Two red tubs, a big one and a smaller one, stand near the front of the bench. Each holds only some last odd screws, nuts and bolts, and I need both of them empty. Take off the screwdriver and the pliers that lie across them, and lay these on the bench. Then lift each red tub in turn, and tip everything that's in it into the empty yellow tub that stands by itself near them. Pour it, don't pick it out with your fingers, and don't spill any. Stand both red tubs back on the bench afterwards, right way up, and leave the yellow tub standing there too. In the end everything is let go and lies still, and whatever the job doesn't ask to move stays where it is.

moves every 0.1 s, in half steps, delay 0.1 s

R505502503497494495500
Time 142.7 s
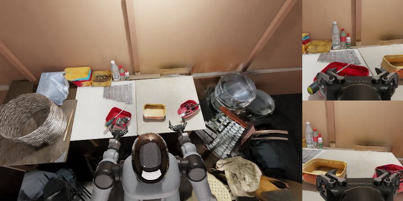C559 R551812394481526595598495521102e585791235 L441815384508528596600503491102e421787221

R511502508496488489500
R521500517494480480500
R527504518489474475500
R538502526486466467492
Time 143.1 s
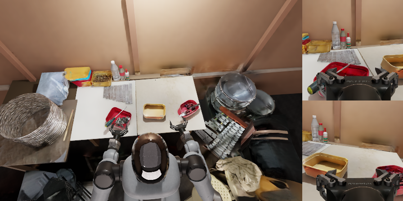C559 R553814396473533590594488533102e595789241 L441815384508528596600503491102e421787221

R543502529485460462492
R550502535484456458490
R552506535482454458494e638404626
R556504538483454456493e623386635
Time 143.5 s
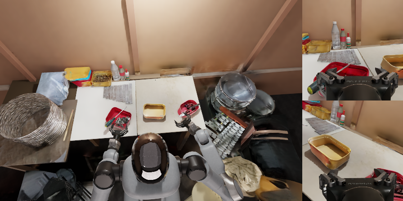C559 R559815401458552575574472561093e618779259 L441815384508528596600503491102e421787221

R556508536483454456495
R554508535481454455493
R558508538481454455495
R557504540482454458493
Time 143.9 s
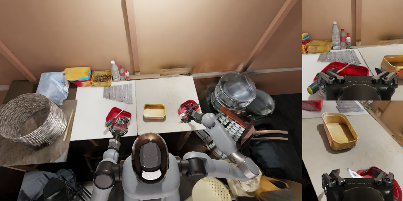C559 R567818406456575550538465586085e636760285 L441815384508528596600503491102e421787221

R553502541484456460495
R546498544484456460493
R543500541481454461495
R539500541483456464493
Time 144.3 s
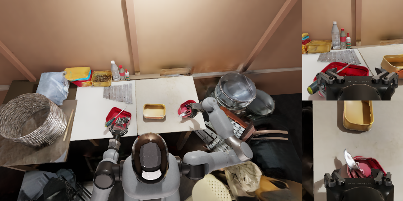C559 R578820412469592525496473596077e633758308 L441815384508528596600503491102e421787221

R537502538484460466495e465474603
R530502531486466469494e480438588
R535502528486468469500
R531502521489474475500
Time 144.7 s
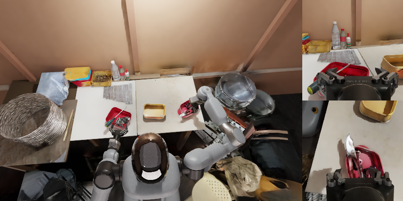C559 R584822417487599508464488593070e627753327 L441815384508528596600503491102e421787221

R525500519490478480500
R520500512493484484500e486452538
R514498511495488487500
R509500506497494493500
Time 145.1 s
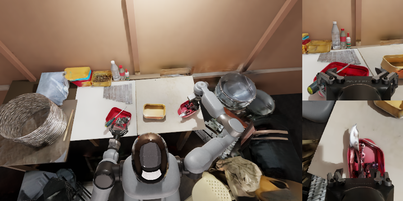C559 R589822420500600500450500587069e624743337 L441815384508528596600503491102e421787221

hold
hold
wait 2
R501518504
R502540509
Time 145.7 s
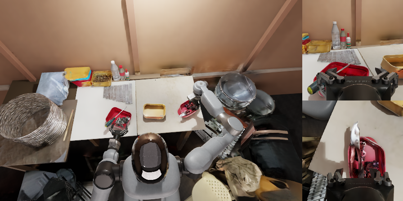C559 R589823421502600500449501586069e623742338 L441815384508528596600503491102e421787221

R501554506
R502556502e491494513
R500548500e496486511
R506536499
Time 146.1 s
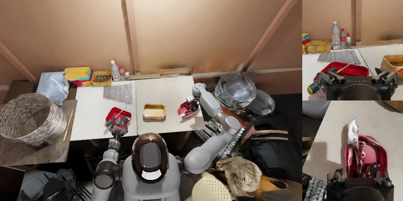C559 R589832422501600500449501586069e622743340 L441815384508528596600503491102e421787221

R502518500500498500460
R500508500500498500460
R500502500500500500460
R498502500500500500460
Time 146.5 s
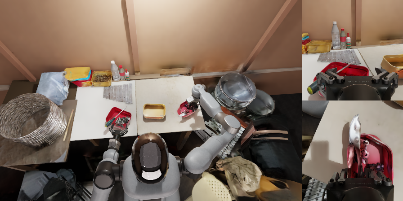C559 R590835422502600500448501585044e621742340 L441815384508528596600503491102e421787221

R498502500500500500460
R498502500500500500460
R498488500
R498474500
R500466502e505468503
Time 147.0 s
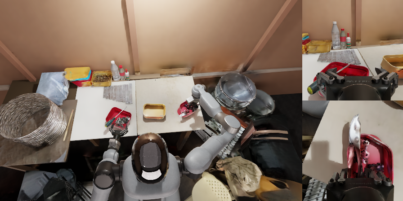C559 R590835422502600499448502585044e621742340 L441815384508528596600503491102e421787221

R503462505e506462501
R507476504
R504488501
R502496498
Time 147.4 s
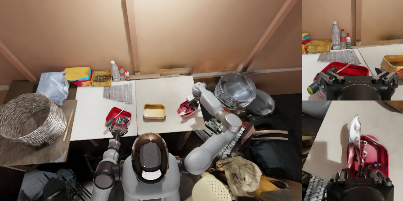C559 R589830422502600500448501585044e622737341 L441815384508528596600503491102e421787221

R502496498
R502496500
R502496500
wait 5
R494488491500504500490
R488476479500508500490
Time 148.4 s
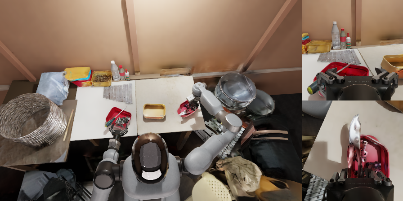C559 R590829422502600499449502586044e622737340 L441815384508528596600503491102e421787221

R465476452502520500490
R448486426502530500490e530476465
R431500398500534500490e530478461
R429508390500538500490
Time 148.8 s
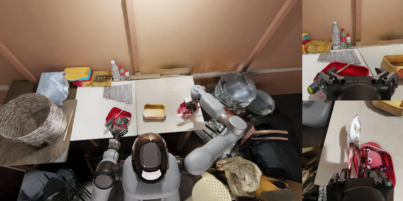C559 R583826411502600500466501594044e626735335 L441815384508528596600503491102e421787221

R434540401500532502490
R447568420500524500490
R470584449500512500490
R485586472498504500490
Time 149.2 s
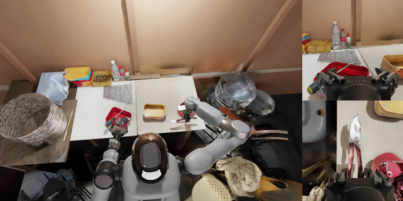C559 R572834395502600501488500599044e630736330 L441815384508528596600503491102e421787221

R496572489
R495558495
R496542497
R496534497
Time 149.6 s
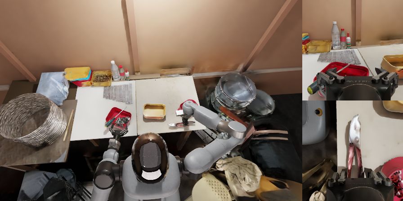C559 R572847393502600500490500599044e628741331 L441815384508528596600503491102e421787221

R496520497500498502515
R496510497500498502515
R498504500500498500513
R500502500500500500505
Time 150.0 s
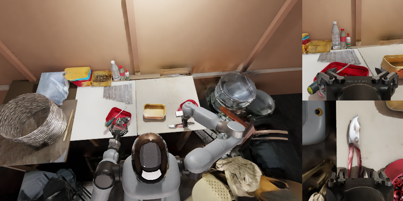C559 R571850393501600500489500599055e628742331 L441815384508528596600503491102e421787221

hold
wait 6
R498480500 L489504502496506501500
R498458500 L478506506493514503500
R500422500504504503500 L457508512488522508490
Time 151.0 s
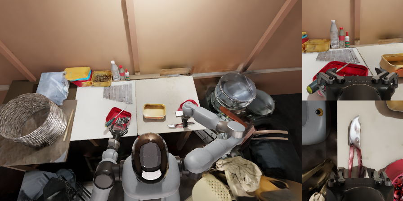C559 R571848392501600499489501599058e628742330 L440815384511530595599502487102e417787222

R504402499507508506500 L446514514484528509490
R506422489517522516500 L429514520482534511484
R510450480525536526500 L418520520480540510489
R520472463529544530500 L414520521479536512487
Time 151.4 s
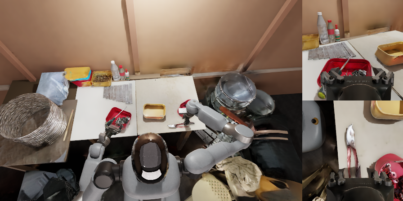C559 R571833392493599509501492600058e634736320 L431817386532541585593504464088e398781232

R520474461530546533500 L421524519480532510491e388432581
R521476457530546533500 L438518516484528507490e412436572
R521476457530546531500 L440518512486522507494
R519478455529546530500 L458516508489516506494
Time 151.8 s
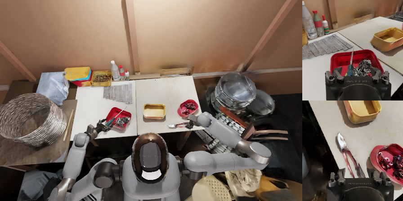C559 R575826388476590537538474589058e642728292 L418820389547553570582503443074e378770246

R516480452528546532500 L468510508493512505500
R518482453528546534500 L485506505496506501500
R518484451526546534500 L491504502
R518486453526548534500
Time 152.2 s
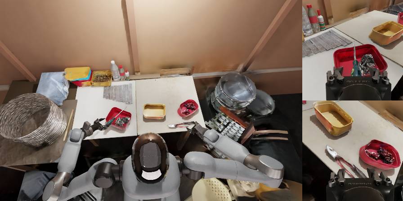C559 R579820382474571565572469563058e642715274 L413822390551557564577502437070e372765253

R514484452526548534500e495468495 Le493488503
R512486453526544534500e500486518 Le493488503
R512490453524540531500
R506496460519536528500
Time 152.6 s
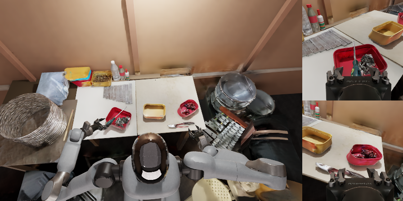C559 R584814375485548586594479528058e641710272 L413822390551558564577502437070e371764253

R503496466517532526500
R499494473516524522500
R499498475511520518500
R501500484508516512500
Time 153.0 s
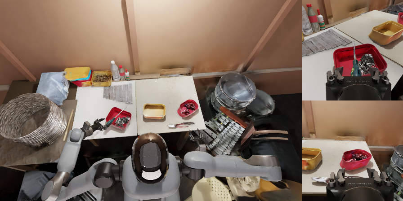C559 R586811369498534594600493505058e642717280 L413822390551558564577502437070e371764253

R497500487506512509500
R495500493503504505500
R497504495
hold
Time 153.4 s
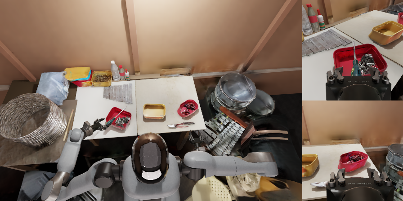C559 R586811367503530595600498498058e643721284 L413822390551558564577502437070e371764253

hold
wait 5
L505518507
L511536517
L512546519
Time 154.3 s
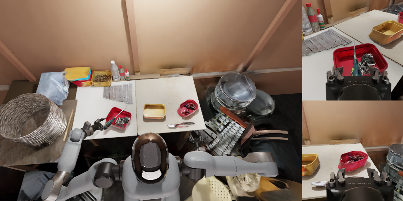C559 R586811367502531595600498498058e643721284 L414825391551558564577502437070e371764254

L514548521
L513542517
L511534515
L504516509500500500460
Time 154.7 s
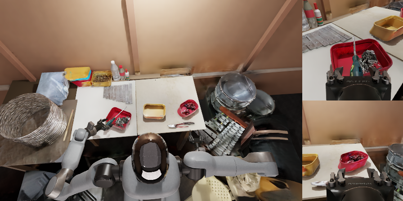C559 R586811367502531595600498498058e643721284 L416833394551558564577502437070e372768259

L501504504500500500460
L499498504502500500460
L502498502500500500460
L502498502500500500467
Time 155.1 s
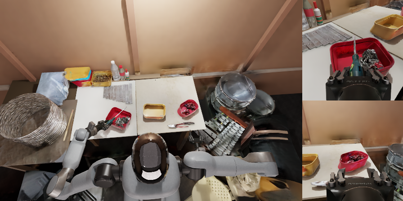C559 R586811367502531595600498498058e643721284 L417835395551558564577502437033e373769260

L502498500500500500467
L502500500500502500467
hold
hold
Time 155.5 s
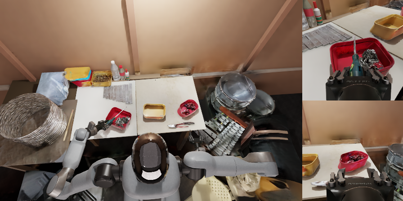C559 R586811367502531595600498498058e643721284 L417835395551558564577502436034e373770260

hold
hold
L496478501500498500490
L494458501
L459446502502484500490
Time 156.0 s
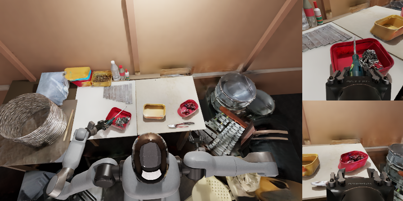C559 R586811367502531595600498498058e643721284 L416833395551558564578502437034e373769259

L424448501502472500490
L388474500502460500490
L369494502502452500490
L384540497500458498490
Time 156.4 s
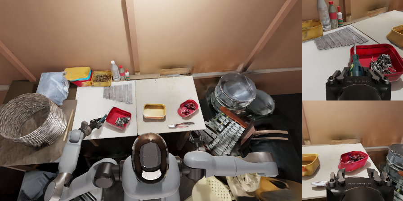C559 R586811367502531595600498498058e643721284 L398825396535557574590503456034e374768252

L408566500500466498490e519520486
L445588497498480500490e512518502
L478592498498492500490
L494576499
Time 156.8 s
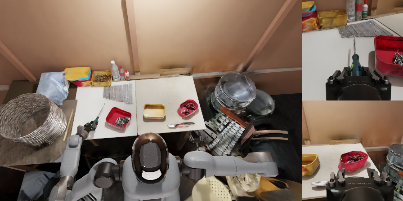C559 R586811367502531595600498498058e643721284 L383838396520557580597503474034e378773249

L494562499
L496540501
L498534500
L500518500500500500519
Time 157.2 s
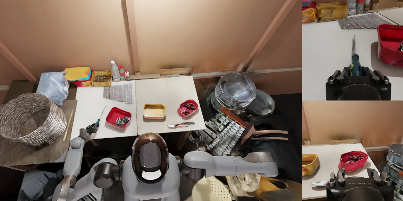C559 R586811367502531595600498498058e643721284 L382849396519557580597503475034e380776251

L500506500500500500519
L502500500500500500517
L502500500500500500506
hold
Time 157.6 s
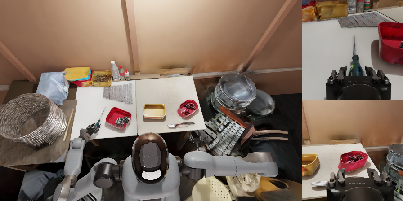C559 R586811367502531595600498498058e643721284 L382851396519557580597503475051e381777251

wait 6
L498484491
L495466483
L499436477498502500500
L505416476496504499500
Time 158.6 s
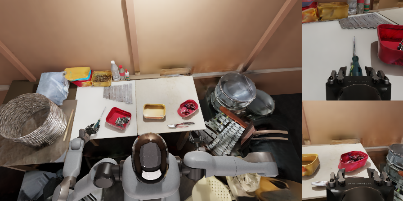C559 R586811367502531595600498498058e643721284 L382846393519558579597502476051e380775250

L543426521489512496492
L579450563480516490492
L587460583480518490489
L576474577481516492493e457468622
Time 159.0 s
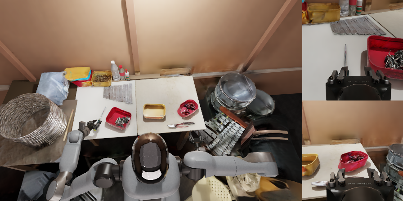C559 R586811367502531595600498498058e643721284 L392834399528565571595494468044e374769257

L559486563483512494493e468468608
L542492553484510497500
L533496539487506495495
L526494532491504496500e484464558
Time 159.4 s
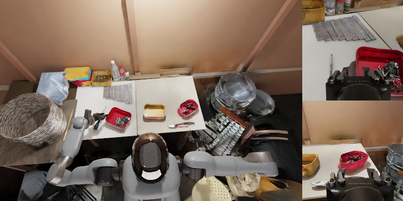C559 R586811367502531595600498498058e643721284 L405830412537571560591485461036e369766277

L505500513
L493502505
L492504498
L494500501
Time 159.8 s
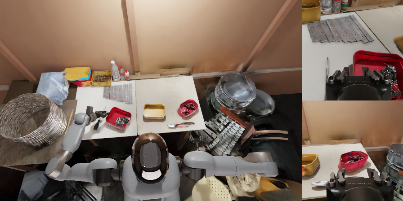C559 R586811367502531595600498498058e643721284 L408830414539572557590483461034e367762283

L496498501
L496498499
hold
hold
hold
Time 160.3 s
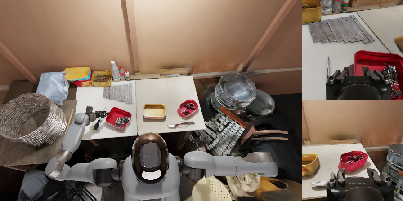C559 R586811367502531595600498498058e643721284 L407830414538572557590483461034e367762283

hold
L505522507
L510542512
L516558513
L513556517e507506526
L511546517e501496527
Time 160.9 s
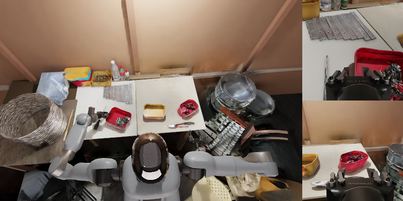C559 R586811367502531595600498498058e643721284 L409838417539572558590483460034e369766286

L502540511
L498520508500498500466
L504508503500500500466
L502500502500500500477
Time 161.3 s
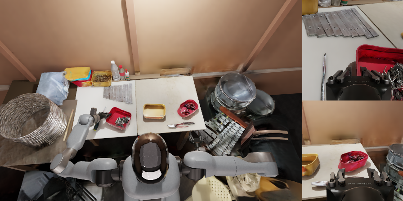C559 R586811367502531595600498498058e643721284 L410844419539572557590483461014e370766289

L500502502500500500495
L500502502500500500495
L500502502500500500495
hold
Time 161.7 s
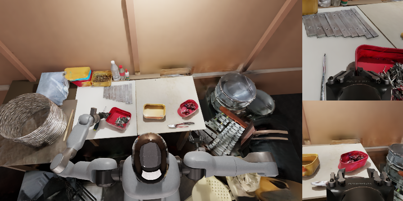C559 R586811367502531595600498498058e643721284 L410844419539572558590483461006e370766289

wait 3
L500480498
L500458498
L502420500500500498495
L505394507501500494494e473442501
L531380521507510497494e476440516
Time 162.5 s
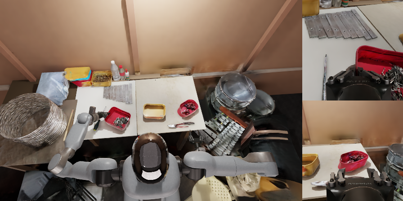C559 R586811367502531595600498498058e643721284 L410836418539573556591481462006e368762289

L548386524508518502494
L593414533511532504494
L613434547514540509494
L630452553516542509494e529504590
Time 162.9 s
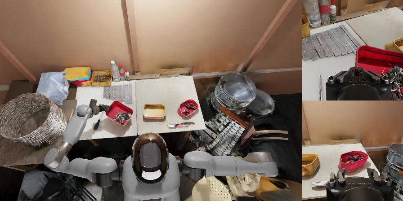C559 R586811367502531595600498498058e643721284 L421818424545572554584487447006e366754297

L630454555516544509494
L625456556516544509494
L625456556516542509494
L621456555518542512494
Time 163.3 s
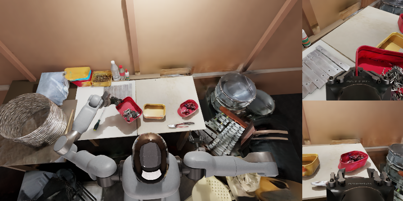C559 R586811367502531595600498498058e643721284 L447811434554570546564501423006e374755316

L621456555518542510494
L619456555520540510494
L616458554522538511494e569468590
L612456553525534509494e566470575
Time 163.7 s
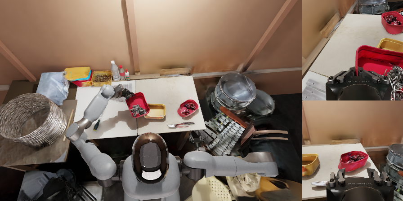C559 R586811367502531595600498498058e643721284 L471804445561570538537517409006e387753335

L606456552529532510494
L597458546533528509494
L594456542535524507494
L586456540536520503494
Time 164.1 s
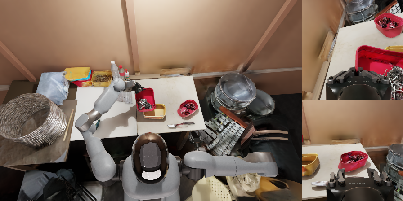C559 R586811367502531595600498498058e643721284 L492797455564566539515540409006e399748347

L585456536536518503494
L569462530532514502494
L562464525528514502494e530508514
L545472519522510500494e525508509
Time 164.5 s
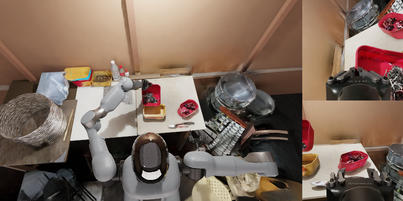C559 R586811367502531595600498498058e643721284 L507791461567559546502560420006e407748352

L536476515517508497494
L519484508509504498494
L508490502
L502490500
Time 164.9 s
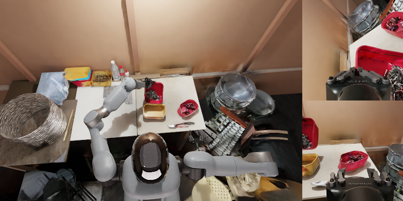C559 R586811367502531595600498498058e643721284 L513789464569554549499568426006e410749353

L504490501
L504490501
L504490501
L502492498
L502492498
L500496500
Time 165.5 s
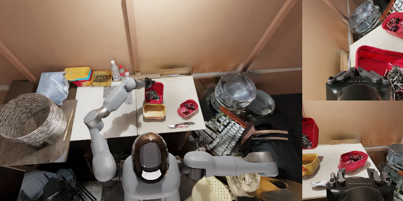C559 R586811367502531595600498498058e643721284 L513788464569554549499568426006e410749353

hold
hold
hold
hold
hold
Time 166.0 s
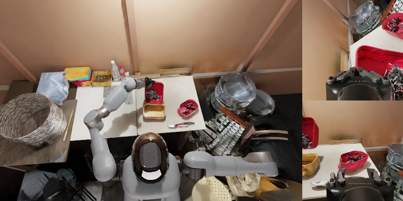C559 R586811367502531595600498498058e643721284 L513788464569554549499568427006e409749353

hold
L500496488508500500494
L503494476516500499494
L507496455525502499494
L514494442531504498494
L516494434533506499494
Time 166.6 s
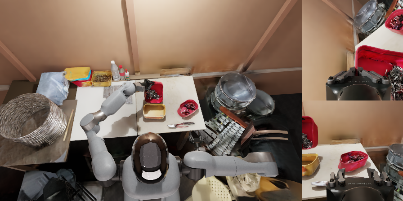C559 R586811367502531595600498498058e643721284 L512786460569545557501578437006e403753348

L516494432533504499494
L516496434533504499494
L515500436531504498494
L512502441529504500494
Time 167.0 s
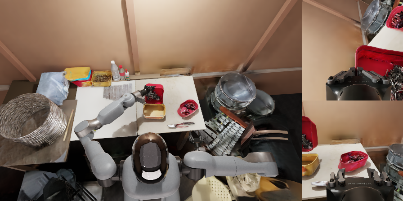C559 R586811367502531595600498498058e643721284 L513784450570529565501591458006e393758339

L509504447527502499494
L508502453525502499494e484528466
L507504455522502500494
L504498458520500500494
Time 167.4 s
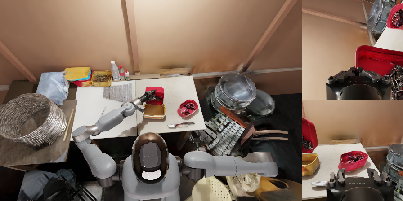C559 R586811367502531595600498498058e643721284 L513784441570516569501597476006e389763332

L504498460520500500494
L507502456520502500494
L505506456520502500494
L504506458520500500494
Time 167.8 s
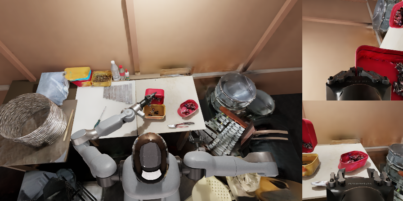C559 R586811367502531595600498498058e643721284 L513783434570505571501600492006e387766327

L504508458520500500494
L505510456520502500494
L503512458520502500494
L503514458520500500494
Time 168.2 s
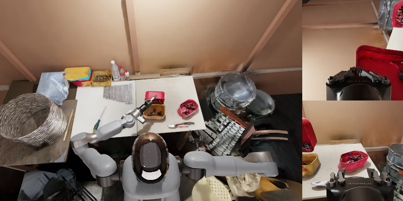C559 R586811367502531595600498498058e643721284 L514783426571493570501600508006e386768323

L503516456520500500494
L501520453520500500494
L501522455520500500494e505528475
L499524465518500502494e506526479
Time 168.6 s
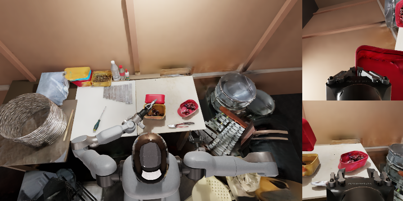C559 R586811367502531595600498498058e643721284 L514783418571481568502597525006e386772320

L502520472514498501494
L501514484506498501494
L506514489
L505506495
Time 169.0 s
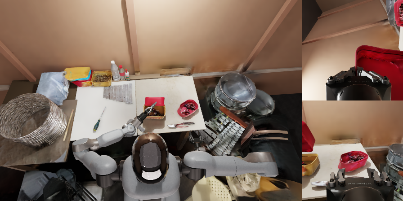C559 R586811367502531595600498498058e643721284 L513786414570476567501594533006e386775317

L505506495
L505506497
L503506496
L503504496
L503504496
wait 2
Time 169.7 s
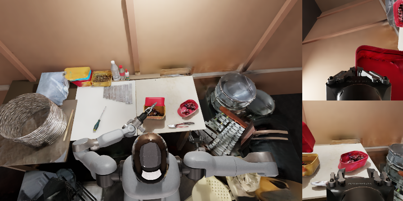C559 R586811367502531595600498498058e643721284 L514786414570476567501595532006e386775317

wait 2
L500496508492500500494
L498494518484500501494
L494478531471498500494
L491474543463496501494
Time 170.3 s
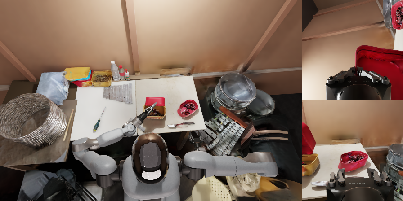C559 R586811367502531595600498498058e643721284 L514787416570484570500597522006e386773318

L489462565453498501494
L480462586443500501494
L465458603441500500494
L459466610439498500494e521458557
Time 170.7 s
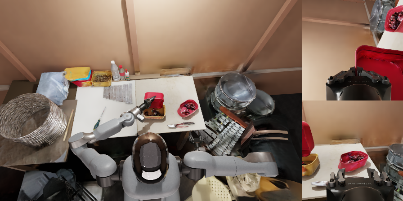C559 R586811367502531595600498498058e643721284 L511784429570513570499598482006e384765324

L447484599437496499494e527464557
L438492583435494499494
L415518546435488499495
L405530513435484497495
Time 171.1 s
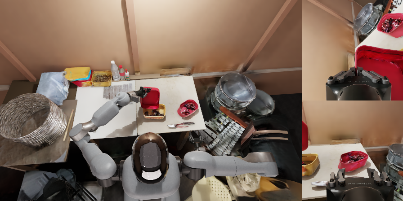C559 R586811367502531595600498498058e643721284 L502783444569545557500579439006e388757334

L394548489436484495495
L387546485436480493495
L373554482438476492495
L367556479445474491495e480504478
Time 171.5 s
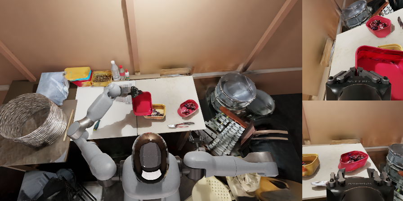C559 R586811367502531595600498498058e643721284 L483792440566565538511542410006e386753335

L360560476451470490495e473512464
L365560470456468487495
L366562469462468488495
L366560469466468489495
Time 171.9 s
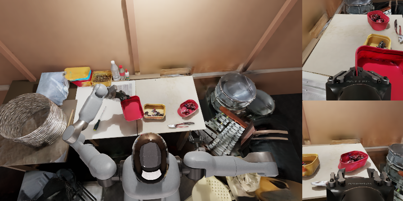C559 R586811367502531595600498498058e643721284 L458804433565571527531508405006e381754329

L371566470467470489495
L377570471468470487495
L405586477475476491495
L426598485483482494495
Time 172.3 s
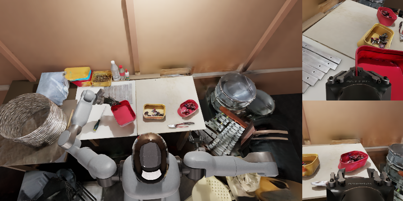C559 R586811367502531595600498498058e643721284 L435818427566571524548484414006e377755322

L463594492491492496495
L484586497494496499495
L494564499
L494548499
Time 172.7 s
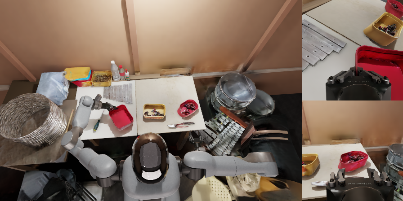C559 R586811367502531595600498498058e643721284 L428835425566572523553478418006e380760322

L494536501
L496532501
L496520501500500500529
L494508501500500500529
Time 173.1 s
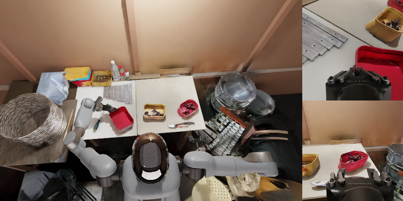C559 R586811367502531595600498498058e643721284 L428842425566572523553478418008e382763323

L496500499500500500523
L498500500500498500507
hold
L496500499
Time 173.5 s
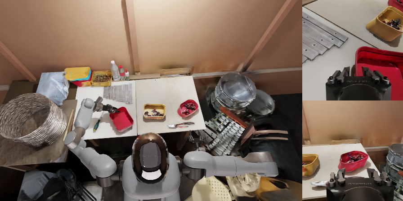C559 R586811367502531595600498498058e643721284 L428843425566572523553478418033e382763323

L494498501
hold
hold
hold
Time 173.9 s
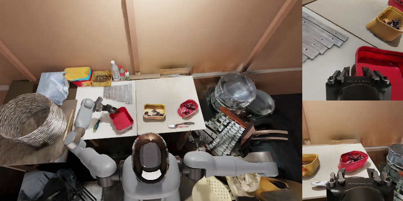C559 R586811367502531595600498498058e643721284 L428843425565572523553478418033e381763323

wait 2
R494504517494500501500 L492482498
R489510534489498502500 L485462495
R476506567485492501495 L472432488502498500500
R473512582478490500495 L468416479504496501500
R466508605473490501491 L455428450507476504512
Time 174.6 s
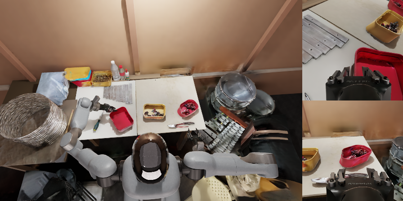C559 R584816375500543591600498501056e643721284 L422834423565572525555478420033e376759316

R462512619471488502493 L448450424509460506512
R457510630471486502490 L444472386508452510522
R463512631471488500493 L456466385513448509516
R465508623473490501492 L454474374510448510523
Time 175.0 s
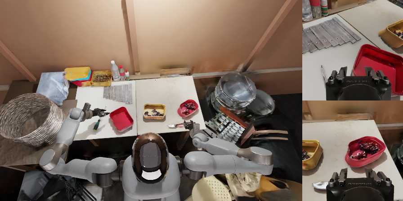C559 R577823396493564576600501509045e643727291 L407823410548572551581486443052e363743288

R467510614476490499495 L458476375508448510516
R475508595480492500494 L458482377506448509522
R479508582484494501500e477536571 L461488380507450507514
R486508560488494500500e481530553 L466488395505456505517
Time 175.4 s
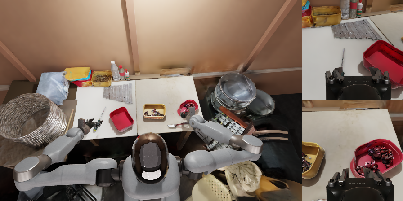C559 R571826415488577563599503515037e639735308 L392817389517568571598497480078e361705270

R486508546489496502500 L470488408505460503511
R493506523494498501500 L473486431505466503513
R497496514 L480492439504472501508
R496498501 L486490458504480501508
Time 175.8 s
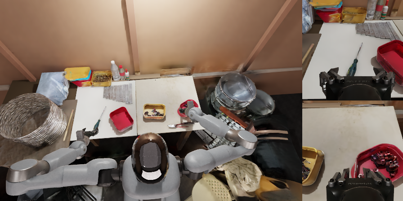C559 R569827422487581558598504517036e637738315 L384814372493565575600501508095e367690266

R496498501 L488494467502484500505
R496498501 L495496485502492500500
L501500494e502494509
Le500496508
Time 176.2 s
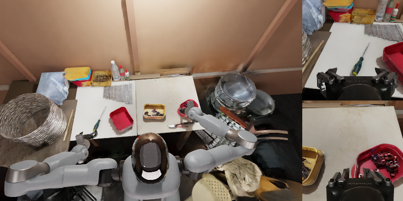C559 R569827422486581557598504517036e637738315 L381813367486564575599502517101e368687265

hold
hold
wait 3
R499522506
R497544514
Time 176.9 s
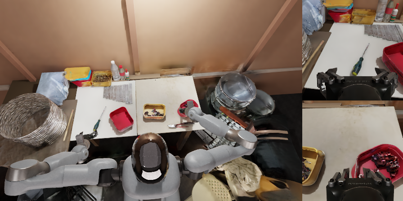C559 R569827423486580558598504518036e636739316 L382813367486564576599502517101e368686266

R497560514
R499562514
R500554512
R500546508
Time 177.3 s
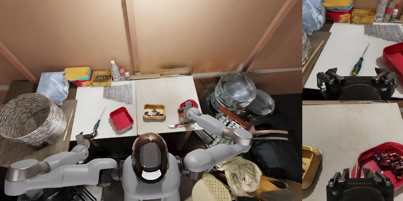C559 R568837426486580558598504518036e634742320 L382813367486564576599502517101e368686266

R502528502498502500464
R502512498498502500464
R502504498500500500475
R502504498500500500494
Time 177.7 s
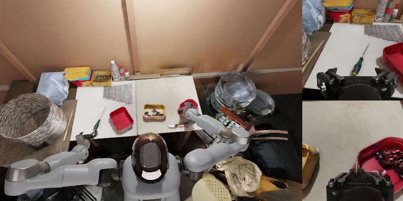C559 R567841427487581557598504517007e633744322 L382813367486564576599502517101e368686266

R502504498500500500494
R502504498500500500494
R502504498
R502504498
R502502498
R502502498
R502502498
R502502498
R502502498
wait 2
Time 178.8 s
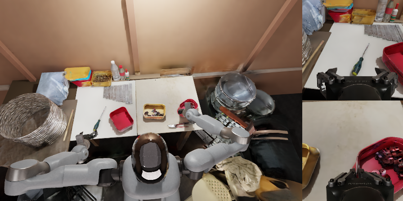C559 R567841427486580558598504518007e633744322 L382813367486564576599502517101e368686266

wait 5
R502480498
R502458498501500496494
R497420504
R485384515507500497494
R459366520507500504494
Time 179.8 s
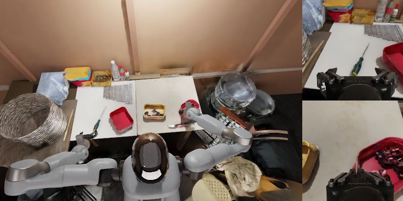C559 R569835424490583555599501517007e634741321 L382813367486564576599502517101e368686266

R436370515507500507494
R395396505505498517494
R365420501503498525494
R346438495500498531494
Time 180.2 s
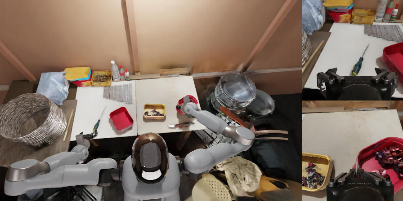C559 R557817424485582555599508515007e633739322 L382813367486564576599502517101e368686266

R348440496500500531494
R350440496502500531494
R351440492501500533494
R351442488499500536494
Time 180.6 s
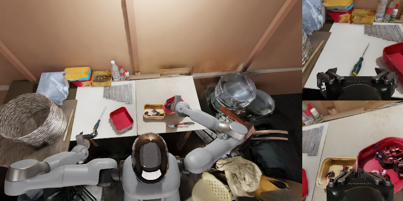C559 R529810421469579553595529513007e628742332 L382813367486564576599502517101e368686266

R351442488498500538494e458546538
R353440488497500542494e459554530
R358442487496500548494
R373444491496500548494
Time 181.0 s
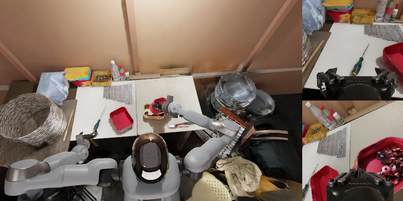C559 R502803417450571550584553509007e620750338 L382813367486564576599502517101e368686266

R385446491495500546494
R403450495496500540494
R415452495499500535494e469550504
R437460499501502527494e473544501
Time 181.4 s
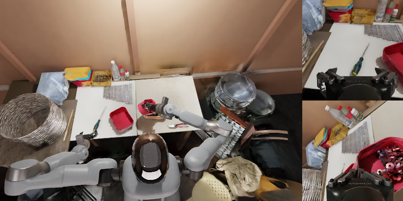C559 R482798415432556547566575506007e615758341 L382813367486564576599502517101e368686266

R449462500500500522494
R471466502501500515494
R485468505504500509494
R489470506505500505494
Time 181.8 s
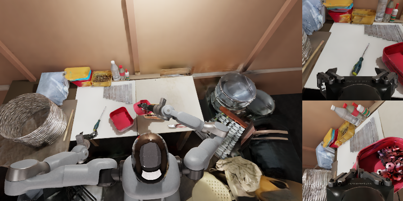C559 R475796414427550547558581504007e612764340 L382813367486564576599502517101e368686266

R489470504505500505494
R489472504
R489472504
R491478502
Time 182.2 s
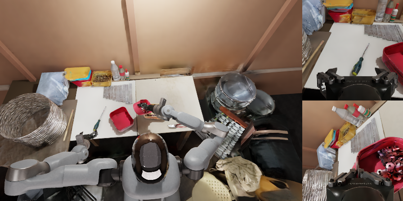C559 R475795414427549547558582504007e612764340 L382813367486564576599502517101e368686266

R495484503
R498490502
R498496502
hold
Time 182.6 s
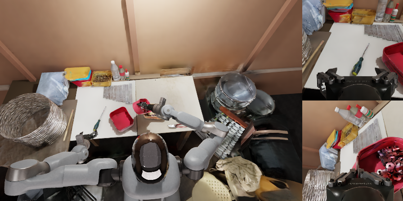C559 R474793414426548548557582505007e611764341 L382813367486564576599502517101e368686266

hold
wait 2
R509498504496500507494
R519496508495500515494
R536502513491504525494
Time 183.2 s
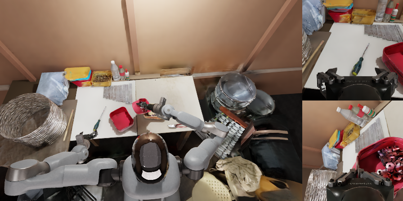C559 R474791415424545547553585505007e612764339 L382813367486564576599502517101e368686266

R546504515488504530494
R550504514487504532494
R551504519489506533494
R552506515489504533494
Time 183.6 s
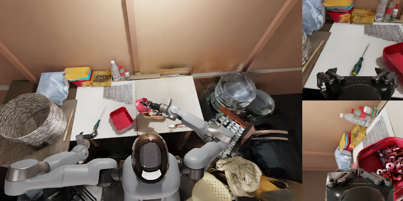C559 R481790417416529546532595498007e618766331 L382813367486564576599502517101e368686266

R553508511492502531494
R555508511492500529494e513522458
R553508511492500529494e506524460
R547504512492502527494
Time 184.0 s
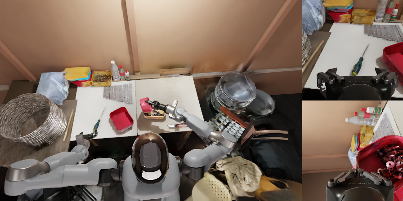C559 R490789419411512545510599494007e621769323 L382813367486564576599502517101e368686266

R539504508493502523494
R533504507493502523494
R533504507493500523494
R527504506493500523494
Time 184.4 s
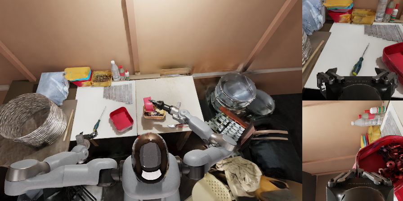C559 R497789421411498545493599490007e621772319 L382813367486564576599502517101e368686266

R523504507495500524494
R518508504496500522494
R518512504494500521494
R516514503492500521494
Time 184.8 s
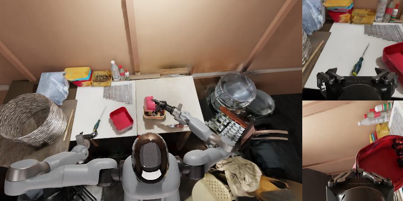C559 R502788422412484545477597489007e619775318 L382813367486564576599502517101e368686266

R516516503492500521494
R518516504494500521494
R518520504494500521494
R522526504493500523494
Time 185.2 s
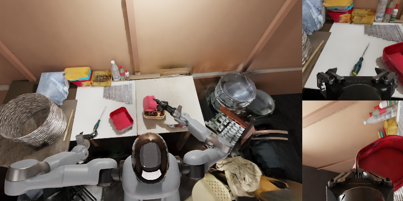C559 R505788423416471546461591486007e616779318 L382813367486564576599502517101e368686266

R524528503491498523494
R522528504492498519494e493490525
R516526501493500513494
R505522497495498503494
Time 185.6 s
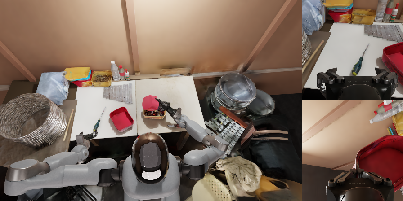C559 R509789425422459547446583484007e613781321 L382813367486564576599502517101e368686266

R503520496e504488511
R503512496
R503514496
R501514496
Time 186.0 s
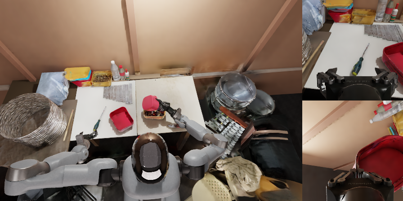C559 R509790425422458547446582483007e613778324 L382813367486564576599502517101e368686266

R501514496
R501510496
R500508498
R500504498
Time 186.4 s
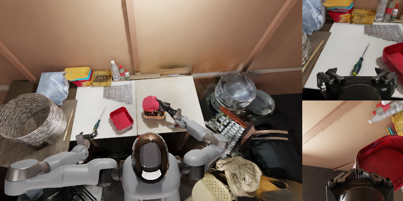C559 R510791424422459547446582482007e614778324 L382813367486564576599502517101e368686266

hold
hold
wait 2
R489496496497500493495
R477494491497502485495
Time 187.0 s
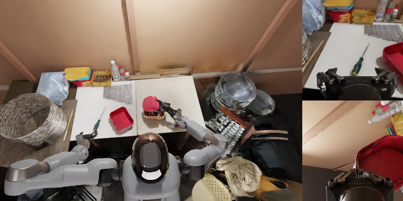C559 R509792424421461548447583481007e614778323 L382813367486564576599502517101e368686266

R461482482499502473495
R451474478499502465495
R442464474505500454495
R434460472511498447495
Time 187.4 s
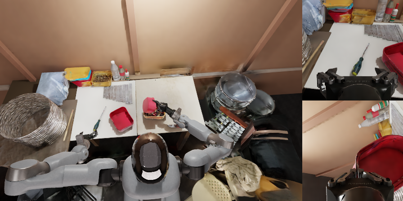C559 R502792422416481550467592480006e620771322 L382813367486564576599502517101e368686266

R434464474514496442495e518466504
R435472477514496440495e505478513
R468480487514498440495
R495488493515498438495
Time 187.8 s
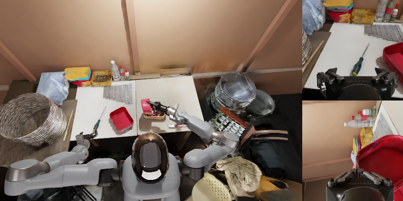C559 R491790417414516549511599487006e624763323 L382813367486564576599502517101e368686266

R544508505515500438495
R572518508515498438495e518462500
R599532516513498435495e518466491
R604528519515498438495
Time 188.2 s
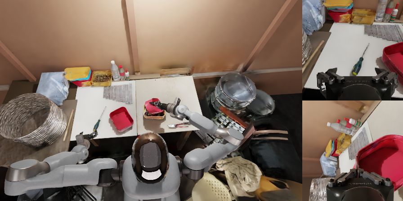C559 R502794418429549550555584495006e627755326 L382813367486564576599502517101e368686266

R616532522514498442495
R623540519513498446495
R629544520512500453495
R629544518509500457495
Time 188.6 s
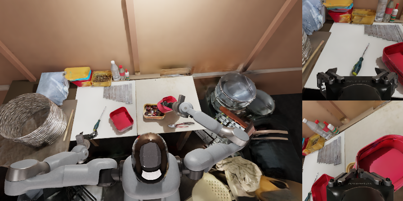C559 R526802421453569555584555503006e631748323 L382813367486564576599502517101e368686266

R633544521506500458495e519490467
R632542523508498463495e517492465
R626552522507500467495
R619562516506500469495
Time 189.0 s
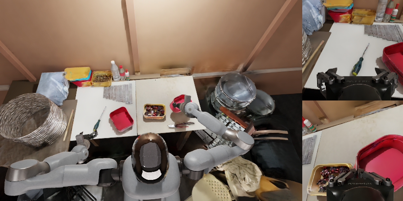C559 R552811425473577558596528507006e635745317 L382813367486564576599502517101e368686266

R584582509502500478495
R558596506501500486495
R526592501499500494495
R508584500
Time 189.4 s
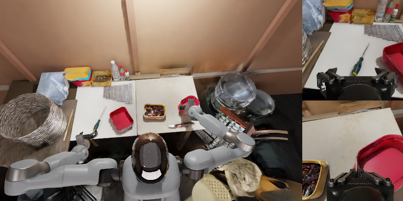C559 R567826427484578560599514508006e635746314 L382813367486564576599502517101e368686266

R500560502
R500546500
R500532502
R498530502
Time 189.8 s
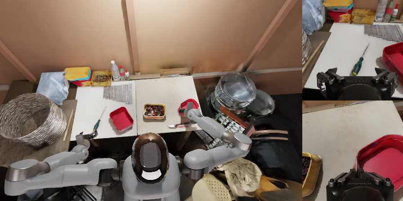C559 R568838427484579560599514508006e634749316 L382813367486564576599502517101e368686266

R497518504502500498529
R497506504502500498529
R498502502500500500523
R498500502500500500507
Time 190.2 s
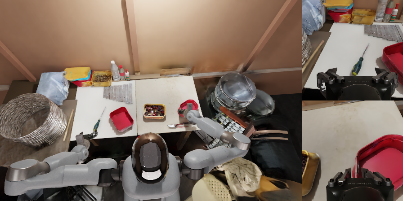C559 R568841427485578560599513508030e633751316 L382813367486564576599502517101e368686266

hold
hold
hold
hold
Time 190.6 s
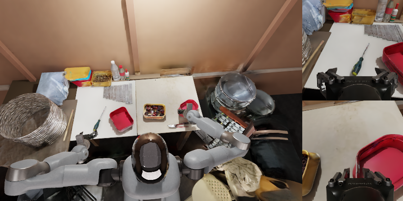C559 R568841427485578560599513508033e634750316 L382813367486564576599502517101e368686266

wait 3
R503480495
R504460489
R507432475500500500506
R507418467502500500506
R506418448502500500531
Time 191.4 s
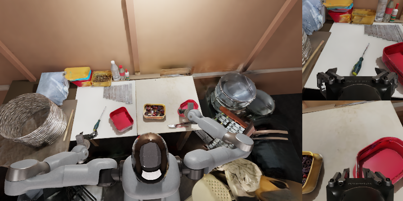C559 R569832423485579560599513508036e636746312 L382813367486564576599502517101e368686266

R504426431500500500528
R502438429500498500540
R501446435502498500529
R502462449500500500531
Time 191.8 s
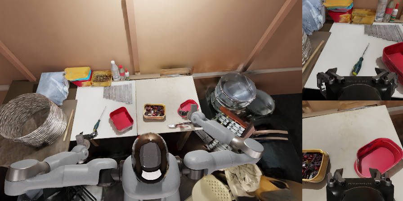C559 R570819411485578560599513508076e640737302 L382813367486564576599502517101e368686266

R502472462500500500519
R500484480500498500510
R502492492
hold
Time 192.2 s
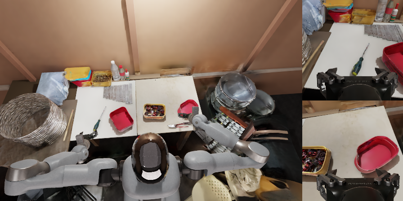C559 R570814405485578560599513508101e642732297 L382813367486564576599502517101e368686266

hold
hold
hold
hold
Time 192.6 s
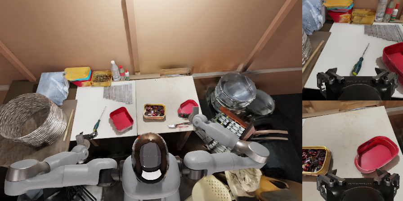C559 R570814405485578560599513508101e642732296 L382813367486564576599502517101e368686266

hold
hold
hold
hold
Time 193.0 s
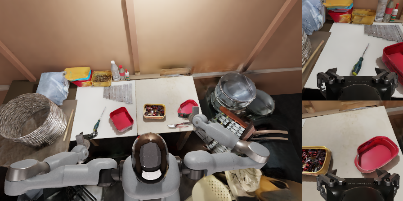C559 R570814405485578560599513508101e642732296 L382813367486564576599502517101e368686266

hold
hold
hold
hold
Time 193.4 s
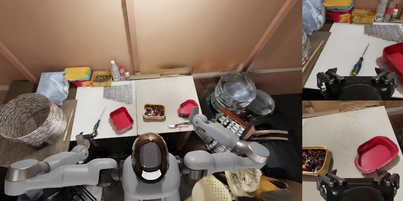C559 R570814405485578560599513508101e642732296 L382813367486564576599502517101e368686266

done
